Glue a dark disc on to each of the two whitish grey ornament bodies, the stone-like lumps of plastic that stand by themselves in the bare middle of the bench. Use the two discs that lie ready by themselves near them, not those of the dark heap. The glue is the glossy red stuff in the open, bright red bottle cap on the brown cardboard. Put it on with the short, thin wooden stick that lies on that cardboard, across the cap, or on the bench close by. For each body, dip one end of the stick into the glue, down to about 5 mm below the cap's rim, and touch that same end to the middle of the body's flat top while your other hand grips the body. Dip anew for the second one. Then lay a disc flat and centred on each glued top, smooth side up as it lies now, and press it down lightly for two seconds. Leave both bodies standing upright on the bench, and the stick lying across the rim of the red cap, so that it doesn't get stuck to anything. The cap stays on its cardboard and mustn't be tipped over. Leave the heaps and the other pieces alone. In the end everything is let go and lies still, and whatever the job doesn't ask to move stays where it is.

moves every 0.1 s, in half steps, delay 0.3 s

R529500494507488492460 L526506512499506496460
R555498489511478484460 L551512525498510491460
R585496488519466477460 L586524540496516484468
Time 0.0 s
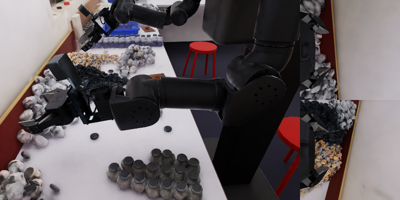C535 R413588488426561470463500593107e536547492 L420578350403521506506499600107e560551350

R608498482523458471460e529474592 L607530553495520482487e585484440
R612502481527454473460 L617532555493522481500e587474430
R615510484528452475464 L620536559491526481500
R613514483529452479480 L622532561495528482500
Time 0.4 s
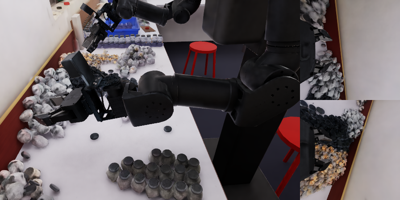C535 R426587484442572463446500584060e539545500 L432580356405528514514499599068e569550347

R613520485528450481492 L620534559495528482500
R611524483528448483500 L619534556493526481500
R609526484529448486500 L621532557492528483500
R607528484527446487500 L621532557492530485500
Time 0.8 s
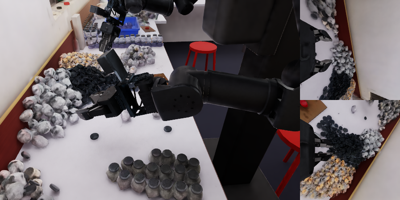C535 R449588480468587463421497561019e544538518 L455586368413541528532501595067e585545336

R607526484527446487500 L621534557492528485500
R604524487526446491500 L620538559494530486500
R599520483525444493500 L618542558494532486500
R591516487522446496500 L612548550492532485500
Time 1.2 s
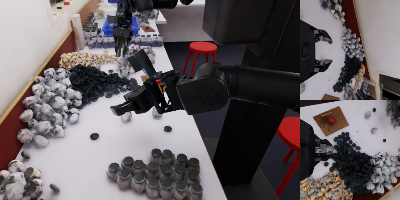C535 R470593476489595472404496527019e546529530 L478592379425552542550502587067e596537329

R584512485519446499500 L604548550493532488500
R565510492515456500500 L578540538496524493500
R550508492511468499500 L559534526495518494500
R530504496508480500500 L537522515497512495500
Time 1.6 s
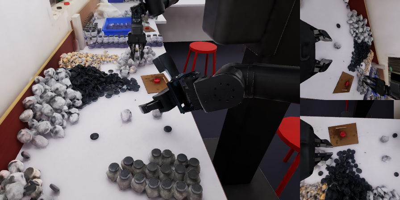C535 R489596473500599487401498488019e545521536 L501601389441561553568501573067e601531323

R523502494504486499500 L524514511499508498500
R511500499502492499500 L511506505
R504500501 L506504502
hold
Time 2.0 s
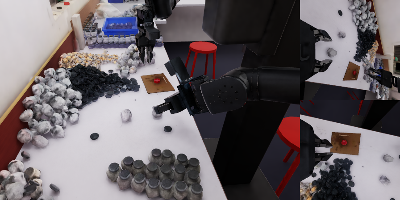C535 R498598472501600495406499467019e545519537 L511606394450564558576500565067e601529321

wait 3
R522516509502504501500
R543534517504508501500
R574552524504512499500
R590562529504516499500
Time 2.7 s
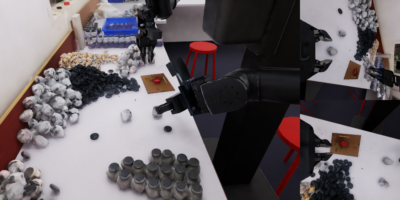C535 R499598472501600496406500466019e545519538 L512607395450564559577501564067e601529321

R584554525505512497500
R568542518506510495500
R543528511502506499500
R530520505501504498500
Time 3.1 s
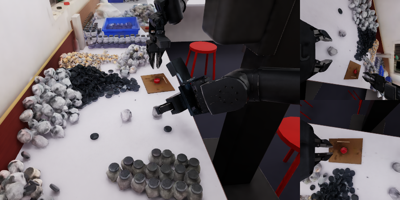C535 R511608477499600498403498474019e552519538 L512607395450564559577501564067e601529321

R518510503
R506504500
hold
hold
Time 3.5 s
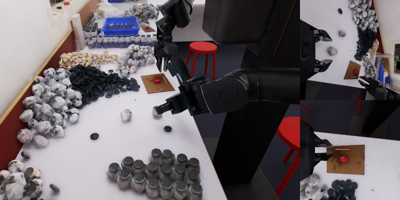C535 R519613479500600501402500478019e556519538 L512607395450564559577501564067e601529321

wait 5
R500516494500500500492 L494522513500500500495
R500532485500500500492 L489544524500500500495
R500534485500498500495 L482546532
R501530490 L476540532
R499522496 L477526527
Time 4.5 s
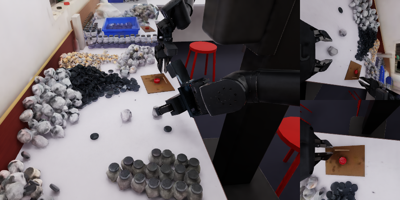C535 R519615478500600501402500479014e557521537 L512610396450564558577501564064e600530322

R499516498 L482516518
R499508498 L491506510
R501504498 L496500505
R501504498
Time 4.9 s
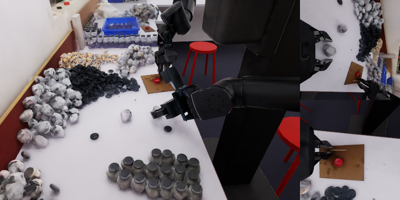C535 R520621477500600501402500478011e557524534 L509618401450564558577501564062e597536328

R501504498
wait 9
R501502498499500502489 L500500500500500500477
R501500498499500502489 L500500500500500500477
R502500501500500500495 L500502500500500500485
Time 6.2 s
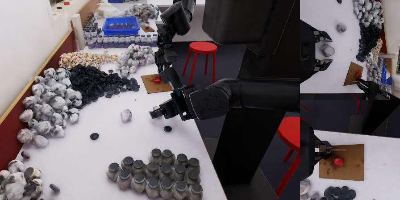C535 R520621477500600501402500478011e557525534 L508618402450564559577501564062e596537329

R504500501 L500502500500500500492
R501480498499492502500 L500502500500500500492
R497460497500486506500 L500502500500500500492
R486462492499466516498
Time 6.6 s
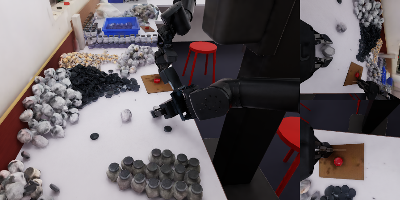C535 R519621477499600500402499478003e557524535 L508618402450564559577501564048e596537329

R479476487499448525498
R478484489502444528498
R478486489502444528498
R478486489501444525498
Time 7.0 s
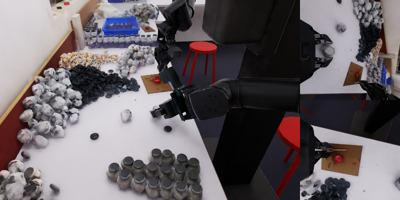C535 R517615475490599499408490461003e556520538 L508618402450564559577501564048e596537329

R475486493503446526498
R473486492502446528498
R476488491502444528498
R475488493502444528498
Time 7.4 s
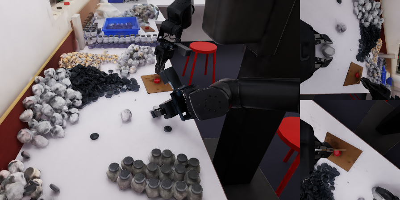C535 R512611471471595490436473428003e553514542 L508618402450564559577501564048e596537329

R473488492502446528498
R473488492502446528498
R473486492502446530498
R473486494502448528498
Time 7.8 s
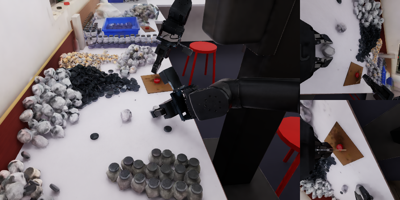C535 R507608467459588475477464410003e550508544 L508618402450564559577501564048e596537329

R475488495503450526498
R476490495504460522498
R480494498504472516498
R487496500502486509498
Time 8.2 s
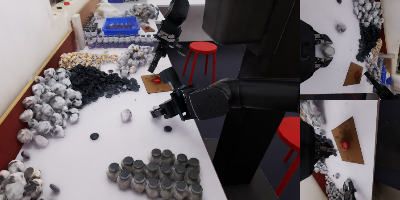C535 R502606464455578457521463410003e548504546 L508618402450564559577501564048e596537329

R492498506
R497498503
hold
hold
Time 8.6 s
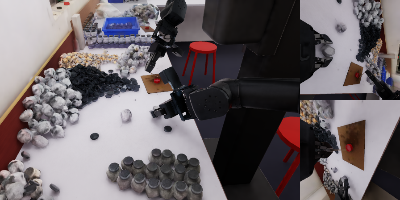C535 R499605463456575451539467414003e546503546 L508618402450564559577501564048e596537329

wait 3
R500518500
R500534500
R503532497
R505524497
R505514497
R505506497
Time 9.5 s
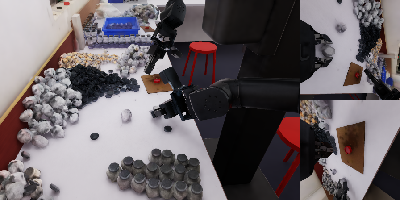C535 R498608464455575451540468414003e547505545 L508618402450564559577501564048e596538329

R507504498
R507504498
R507478498
R505454497
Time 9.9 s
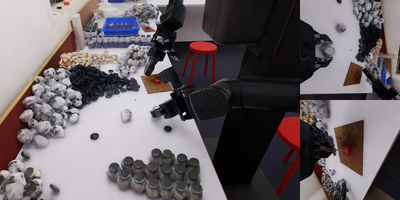C535 R498610463455575451540468414003e547506545 L508618402450564559577501564048e596538329

R499450454
R491456410
R489470369
R485484360
R486490356494500500498
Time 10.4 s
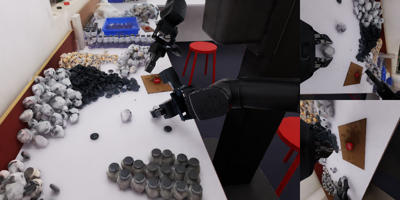C535 R499603458456576453539469413003e546506545 L508618402450564559577501564048e596538329

R484490358
R486492358
R488492357
R492492371
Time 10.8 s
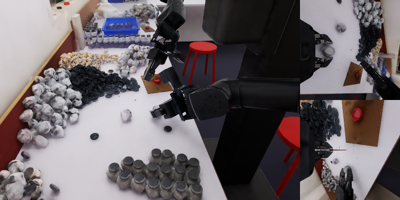C535 R497601432456576452539468414003e543523533 L508618402450564559577501564048e596538329

R492492385
R495496417
R497496441
R500500473
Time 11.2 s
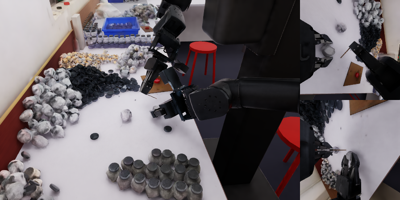C535 R495601407455575452539468414003e538538515 L508618402450564559577501564048e596538329

R501498488
hold
hold
hold
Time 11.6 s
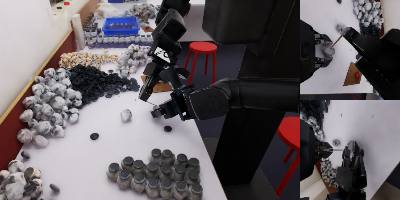C535 R495600397456575451539467414003e536543506 L508618402450564559577501564048e596538329

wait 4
R505510506
R512520510
R512524510
R507522506
R501512504
R502504501
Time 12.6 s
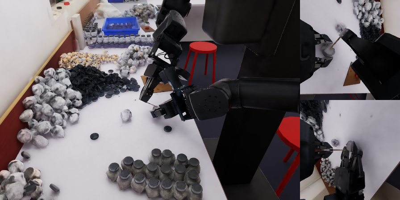C535 R496602398455574450540467414003e537543507 L508618402450564559577501564048e596538329

R504504501
R504504501
R504502501
R504502501
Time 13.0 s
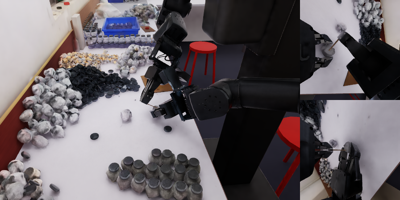C535 R496604398455575451539467414003e538542507 L508618402450564559577501564048e596538329

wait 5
R500482506
R500464515
R495472559 L500500500501500498519
R493492602 L500500500501500498519
R497510629 L504470495502500501514
R499510629 L507442490
R499510631 L472440475
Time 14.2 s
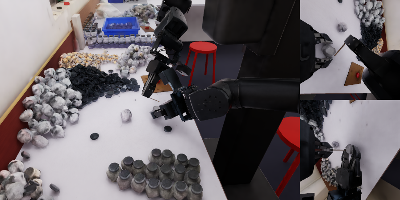C535 R497600405456575450540466415003e538539514 L508619402451565558577500564057e596537329

R500510634 L434446468
R501510632 L395462461
R501510632 L378480460
R501508617 L397492467
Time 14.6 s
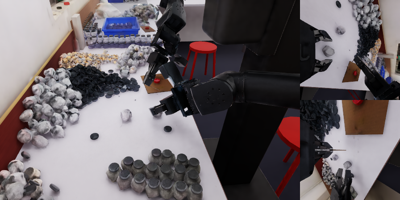C535 R498602430456574449540466415003e543524532 L507611399452565559577498564065e596535326

R500508604 L423494479
R497504572 L459502490
R497504553 L478506496
R495500524 L493504502
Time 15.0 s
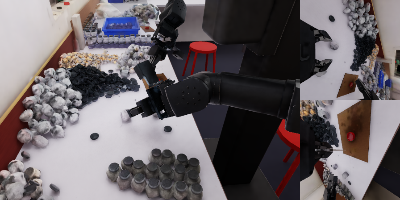C535 R499604454456575450539466415003e546509544 L488609392451565559577500564065e585539325

R493498510 L497498503
R492496500 L497494503
R492496500 L497494503
R492496498 L497496503
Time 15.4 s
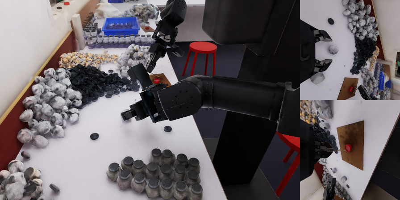C535 R500605463456575451539467414003e547503546 L484610391451565559577500564065e582541326

R492496498 L498496501
R494496498
R496496499
hold
hold
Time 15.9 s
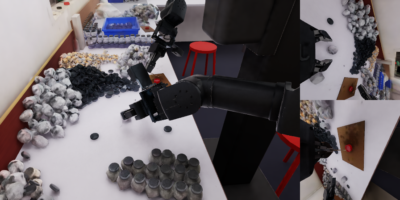C535 R499605463456575451539467414003e547503546 L484610391451564559577500564065e582541326

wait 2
R500516500
R500534500
R502534499
R505526497
R507514498
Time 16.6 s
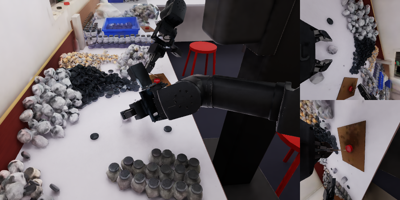C535 R499606463455575451540467414003e547504546 L484609391451564559577500564065e582541326

R507508498
R506504500
R506504500
R506504500
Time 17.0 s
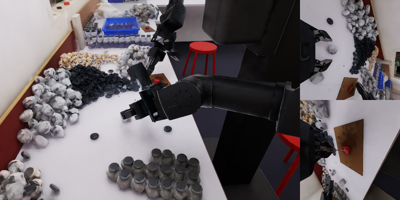C535 R498610463455575451540467414003e547507545 L483609391451564559577500564065e582541326

R506504500
R504504499
R504502499
R504502499
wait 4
R498474499 L491518510500500500493
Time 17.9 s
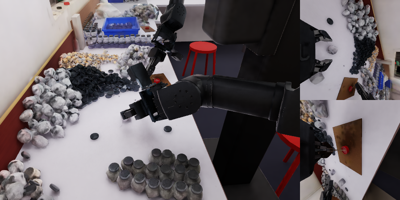C535 R499611463456575451539467414003e547507545 L483609391451564559577500564065e582541326

R498450499 L479534521500500500493
R476446462 L479538529500500500495
R454454422 L479534529
R435464387496500505498 L485526523
R427478378496500505498 L489518517
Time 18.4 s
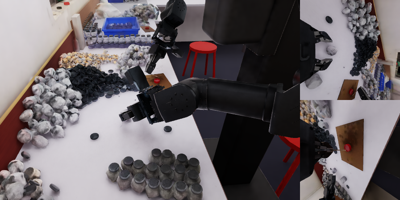C535 R500606462457576451539467414003e547506545 L481614393451564559577500564060e579543329

R427486374494500505498 L495508509500500500477
R425486373494500505498 L498504506500500500477
R429486375 L501502504500500500485
R429484375 L501502504500500500494
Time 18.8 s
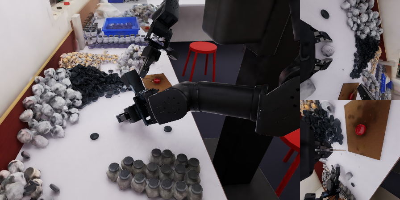C535 R490602442457576452539468414003e542518537 L478618397451564559577500564056e576545332

R429486375 L503502503500500500494
R431488375 L503502503500500500494
R438488386 L501502502500500500504
R445488396 L501502502
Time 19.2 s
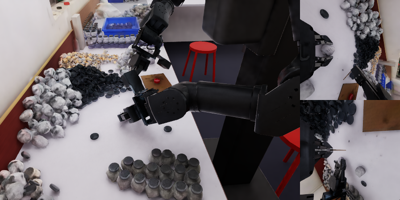C535 R478602418456576451539467414003e532533519 L478618397450564559577500564043e575545333

R458492423
R470492445
R483494474
R490494491
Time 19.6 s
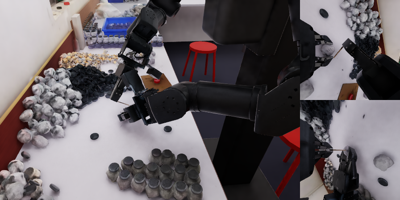C535 R467601397456575451539467414003e523539501 L478618397450564559576500564043e575545333

R494498498
R496498499
R496496499
R496496501
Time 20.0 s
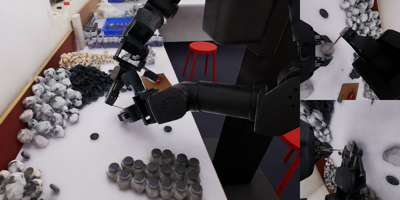C535 R465601392456575451540467414003e520540495 L478618397450564559576500564043e575545333

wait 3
R503512505
R507524511
R509530511
R507526506
R504514501
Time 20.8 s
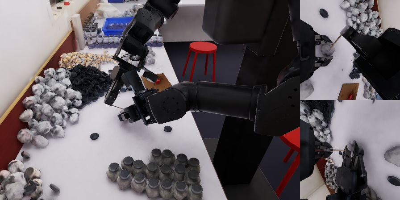C535 R464601392455574450540466415003e520540495 L478618397450564559576500564043e575545333

R504506499
R504504499
R504504499
R504504499
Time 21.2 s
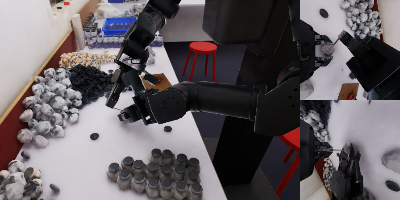C535 R465604393455574450539466414003e521540496 L478618397450564559576500564043e575545333

R504504499
R504504501
R502504501
R502502501
hold
R507484512504498499498
R514466523507498498498
R531478565512494493498 L500500500500500500524
R547500603522488490498 L502500501500500500524
R554516627529488488498 L504470493500500500517
R560516622527488487498 L506442487
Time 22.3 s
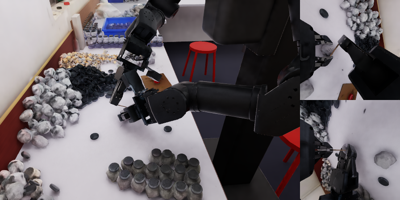C535 R470602397459578453541469414003e522539499 L478618397450564559576500564046e576545333

R562516621527488485498 L486438469485506495481
R564518623527488485498 L467448457471514485481
R562518623527486487498 L435458452461520482487
R565520626527486485498 L424474448454522480500
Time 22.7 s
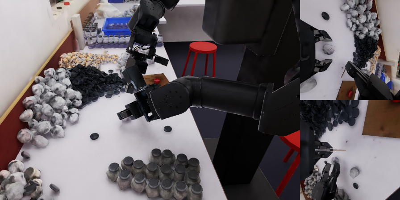C535 R483606421472590466546482413003e523533514 L480614395453567557577499564063e575544330

R562518616527488487498 L418482446450522479500
R556516608524490488498 L418484446450524477500
R542510577517492491498 L418486446450524477500
R527506556512494493498 L418486446450524479500
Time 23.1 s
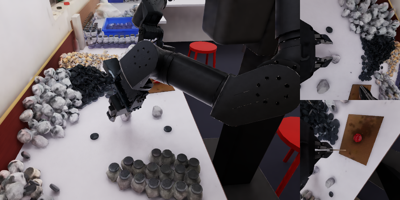C535 R497610446485597483554494416003e526525525 L472610384475589539585501553047e554540326

R512502524505498497498 L433494457461518484500
R500498506 L449502468472512490500
R497496497 L474512484487506496500
R497496497 L486514498
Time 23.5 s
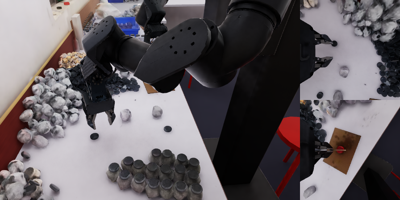C535 R505613461492599494558500419003e528521531 L460610373497600509593500538047e525531330

R494498498 L498508501
R494498498 L499502504
R496498499 L497498503
R496498499 L497496503
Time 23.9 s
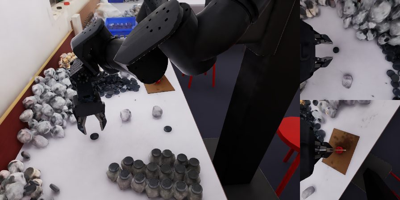C535 R505613461492600495558500419003e529520531 L455613370500600500594500534047e517527335

R496498499 L497496503
R496498499 L497496503
L497498503
hold
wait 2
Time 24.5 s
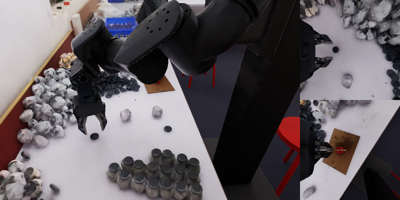C535 R505613461492599494558500419003e528520531 L455613370500600500594500534047e517527335

R499512498501500496498 L496516505500500500494
R499524496504500495498 L493534508500500500494
R499524496 L498542506
R503520497 L501540502
R504512499 L502528501
R505506497 L504520501
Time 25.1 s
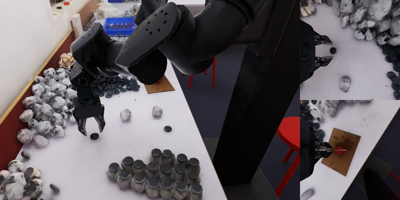C535 R504615461493600496558500418003e528522529 L454617371499600500594501534042e517528338

R505504497500500500514 L502510499
R504504499500500500513 L502504499
R506502500501498498509 L502502501
R506502500
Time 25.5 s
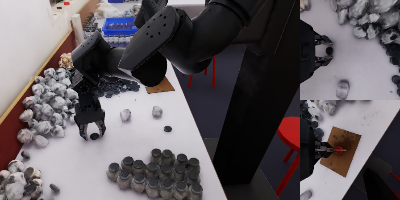C535 R504617461493600496558501418004e527523528 L454622372500600500594500534042e517530341

hold
hold
hold
hold
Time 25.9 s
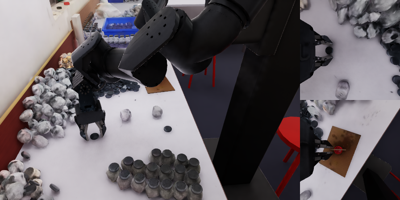C535 R505617461494600496558500419014e527523528 L454622372500600500594500534042e517530341

R499480502 L500500500500500500479
R499460502 L500500500500500500479
R494434519499500502532 L500500500500500500486
R491418537499502502532 L500500500500500500494
R489432538501502502522 L500478500500500500494
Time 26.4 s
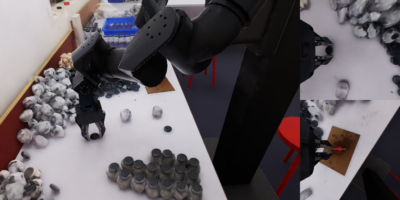C535 R505615460495600496558500419014e527522529 L454622372500600500594500534032e517530341

R489450530501500502506 L502456501500502500494
R494468519 L531446522500524500504
R491476516 L563446542499542502500
R495488509 L586458555500552500500
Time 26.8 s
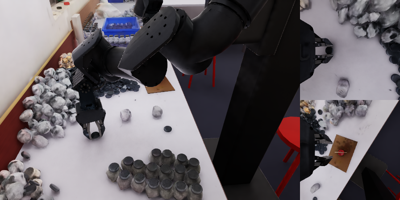C535 R505602465494600496558500418045e528514535 L455620372501600500594499534028e518529339

R496494505 L590464556500556500500
L572474544500546500500
L555480533500534500500
L534486518499522502500
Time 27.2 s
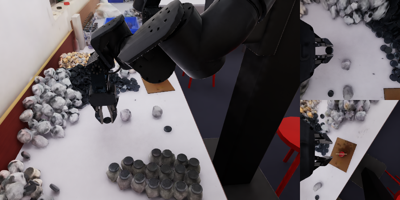C535 R504598468494600496558500419046e529511537 L467610381500600500600500506028e519526331

L523490513500514500500
L512496503498506499500
hold
hold
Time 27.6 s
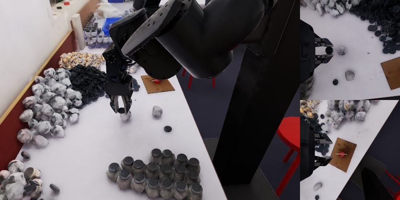C535 R504598468494600496558500419046e529511537 L478606388500600501599500484028e519524327

hold
hold
hold
L503510520
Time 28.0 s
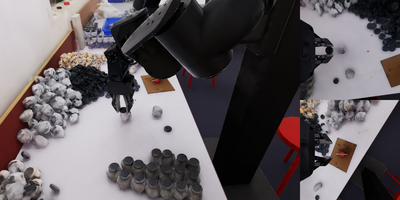C535 R504598468494600496558500419046e529511538 L478606388500600500599500483028e519524327

L503520538
L506528542
L505532531
L504528514
L503522503
L502512499
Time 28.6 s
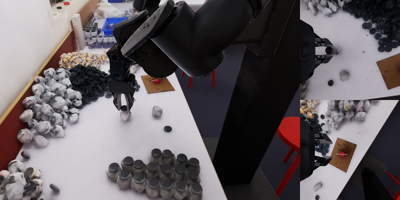C535 R504598468494600496558500419046e529511538 L479610394500600500598500483028e518526332

L502504501
hold
hold
L501504498
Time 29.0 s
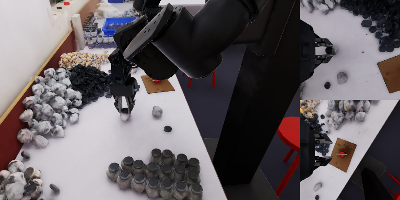C535 R504598468494600496558500419046e529511538 L479613395500600500598500483028e518528335

L501506498
L500502500500500500514
L500500500500500500512
L500492500500500500508
L500482500
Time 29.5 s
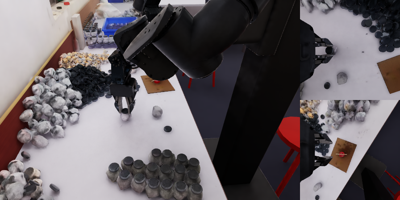C535 R504598468494600496558500419046e529511538 L479613395500600500598500483029e519528335

L499478498
L499482498
L499492498500500500472
L499500498500502500472
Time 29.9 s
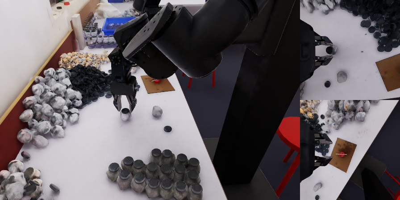C535 R504598468494600496558500419046e529511538 L479611396500600500599500483038e518528334

L499502496500500500481
L499504496500500500495
L499506496
L499510496
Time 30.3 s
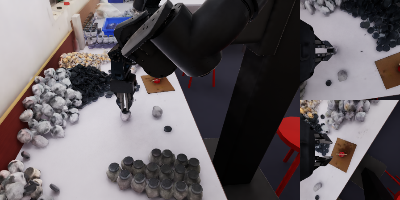C535 R504598468494600496558500419046e529511538 L479610396500600501598500482014e518527334

L499510498
L501510498
L500506500
hold
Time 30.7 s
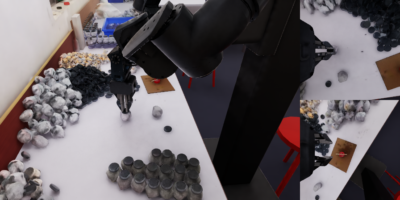C535 R504598468494600496558500419046e529511538 L479611395500600500598500482011e518527334

L502504499
L502504499
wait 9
L502504499
L502506499
L502506499
L502504499
L502504499
L502504499
L502504499
L503504497
L503504497
L503504497
L503504497
L503504497
L503504497
L503504497
L503504497
L503504497
L503504497
L503504497
L503504497
L503504497
L503504497
L503504497
L503504497
L503504497
L503504497
L503504497
L503504497
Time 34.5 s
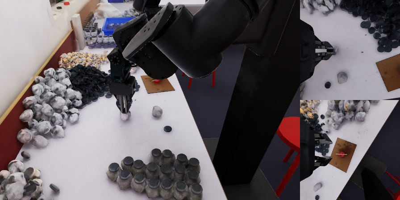C535 R504598468494600496558500419046e529511538 L478612396500600501598500482011e518527334

L503504497
L503504497
L503504497
L503504497
L503504497
L503504497
L505504497
L505504497
L503504497
L503504497
L505504497
L505504497
L503504497
L503504497
L505504497
L505506497
L508486494498500499535
L512466493498500499535
L550474477499500502524
L589494462501500502507
L620512452
L622514455
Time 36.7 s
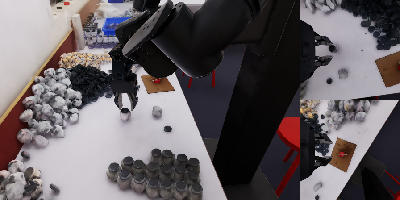C535 R504598468494600496558500419046e529511538 L481608395500600500598500483041e519527332

L614514459
L608512459
L580510469
L556510479
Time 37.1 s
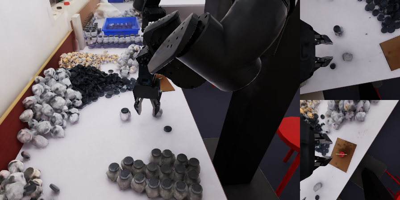C535 R504598468494600496558500419046e529511538 L502609386499600501599501483045e529527321

L528510490
L516512494e526512497
L505508497e518510501
L506504495
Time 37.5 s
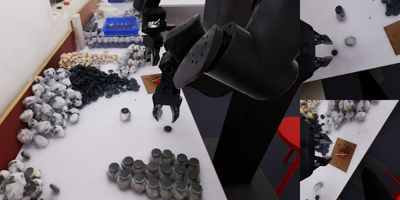C535 R504598468494600496558500419046e529511538 L516612380500600501598500482045e538528315

hold
hold
hold
hold
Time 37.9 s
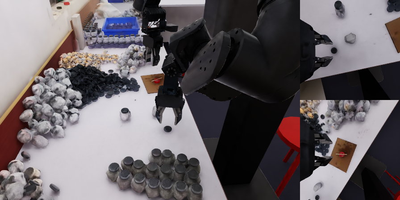C535 R504598468494600496558500419046e529511538 L518613380500600501598500482045e541529315

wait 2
L500516500500500500496
L502534501
L506542502
L506538502
L504528501
L504520501
L503510503
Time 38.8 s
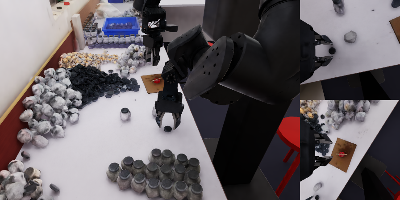C535 R504598468494600496558500419046e529511538 L517619380500600501598500482042e542531316

L503504503
hold
hold
hold
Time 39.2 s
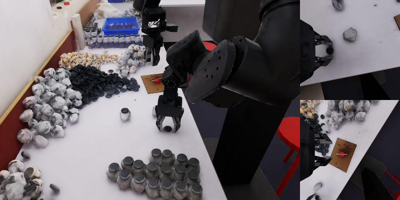C535 R504598468494600496558500419046e529511538 L518622380500600500598500483042e544532317

hold
L500500500500500500479
L500500500500500500479
L500500500500500500486
L500500500500500500494
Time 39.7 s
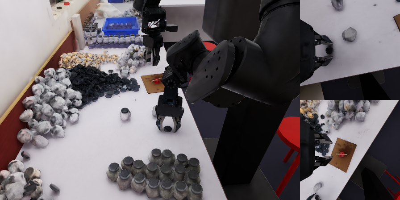C535 R504598468494600496558500419046e529511538 L518622380500600501598500482039e544532317

L500500500500500500494
L500500500500500500494
L500500500500500500504
hold
L499476502
L497452503500502500500
L469436533500520500500
L445434559499534502500
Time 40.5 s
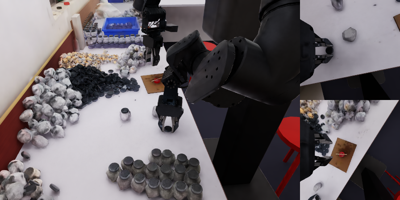C535 R504598468494600496558500419046e529511538 L518621380500600500598500483028e542532317

L438446561501534504500
L452462544501526504500
L469478526499516502500e475494515
L480486519499510502500e486500511
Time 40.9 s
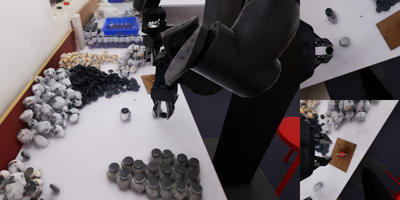C535 R504598468494600496558500419046e529511538 L513610388501600501595499468028e533528319

L489496507
L495498503
hold
hold
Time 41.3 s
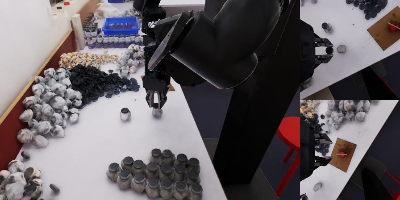C535 R504598468494600496558500419046e529511538 L507606394500600501591500458028e526527323

hold
hold
hold
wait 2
L506510516
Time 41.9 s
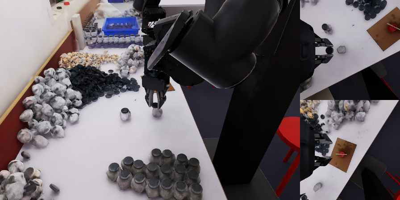C535 R504598468494600496558500419046e529511538 L507606394500600501591500458028e526527324

L513522535
L517528541
L516530532
L510526515
L507520506
L504512501
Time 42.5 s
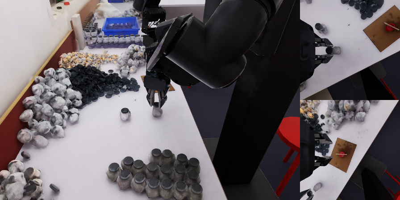C535 R504598468494600496558500419046e529511538 L508610400499600500591501458028e525530328

hold
hold
hold
hold
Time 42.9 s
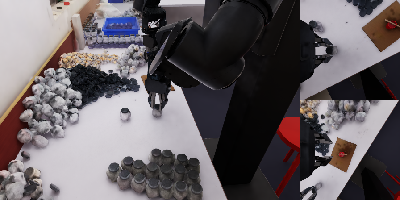C535 R504598468494600496558500419046e529511538 L509613401500600500591500458028e526532331

hold
L499502502
L500502500500500500514
L500500500500500500512
L500490500500500500508
L500482500
L498480499
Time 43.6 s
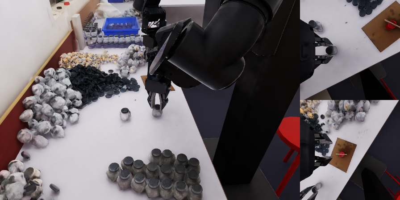C535 R504598468494600496558500419046e529511538 L509613401500600500591500458034e526532331

L499482498
L499492498498500499472
L499500498498502499472
L501504498500502500481e513508498
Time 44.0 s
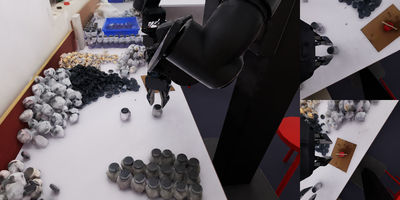C535 R504598468494600496558500419046e529511538 L509610401500600501591500458038e525531331

L501504498500500500495e518510497
L503510497
L501510498
L500510500
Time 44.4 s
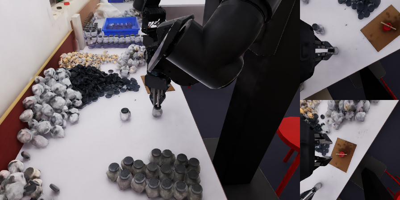C535 R504598468494600496558500419046e529511538 L509610401500600500590500457012e526531330

L500510500
L500508500
L500504500
L501504498
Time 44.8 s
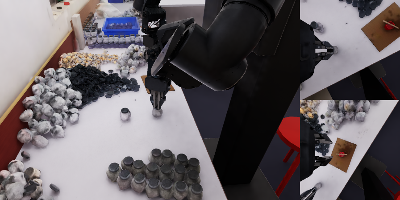C535 R504598468494600496558500419046e529511538 L509611401500600500591500458011e527533330

L501504498
L501504498
L501504498
L501504498
L501504498
L501504498
L501504498
L501504498
L501504498
L501504498
L501504498
L502504499
L502504499
L501504498
L501504498
L502504499
L502504499
L501504498
L501504498
L502504499
L503504497
L501504496
L501504498
L503504497
L503504497
L501504496
L501504496
L503504497
L503504497
L501486496
L501470496
L489448480499500502540
L480438461499500502540
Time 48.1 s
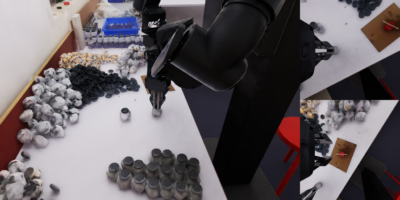C535 R504598468494600496558500419046e529511538 L509611401500600500591500458011e527532330

L478450462499500502537
L483466474499500502519
L491484487500500500508e509494484
L495494494e509502492
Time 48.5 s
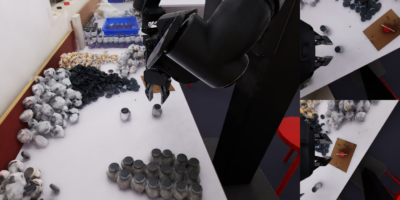C535 R504598468494600496558500419046e529511538 L508602397501600500591499458046e525528326

hold
hold
hold
hold
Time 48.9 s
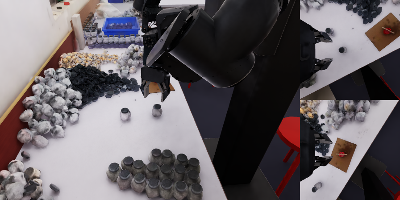C535 R504598468494600496558500419046e529511538 L506599395500600500591500457059e526526323

hold
hold
hold
hold
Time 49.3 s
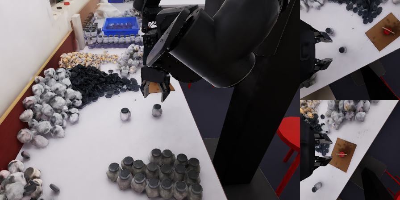C535 R504598468494600496558500419046e529511538 L506599395500600500591500458059e526526323

hold
hold
hold
hold
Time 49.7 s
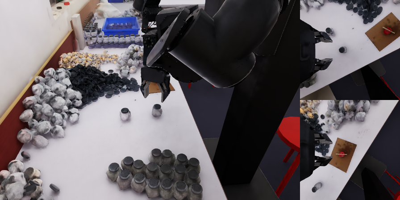C535 R504598468494600496558500419046e529511538 L506599394500600500591500458059e526526323

hold
hold
hold
hold
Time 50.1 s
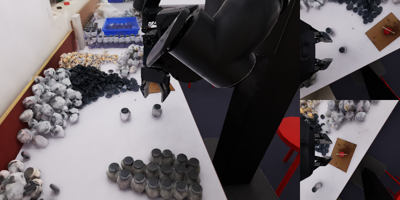C535 R504598468494600496558500419046e529511538 L506599394500600500591500458059e526526323

done
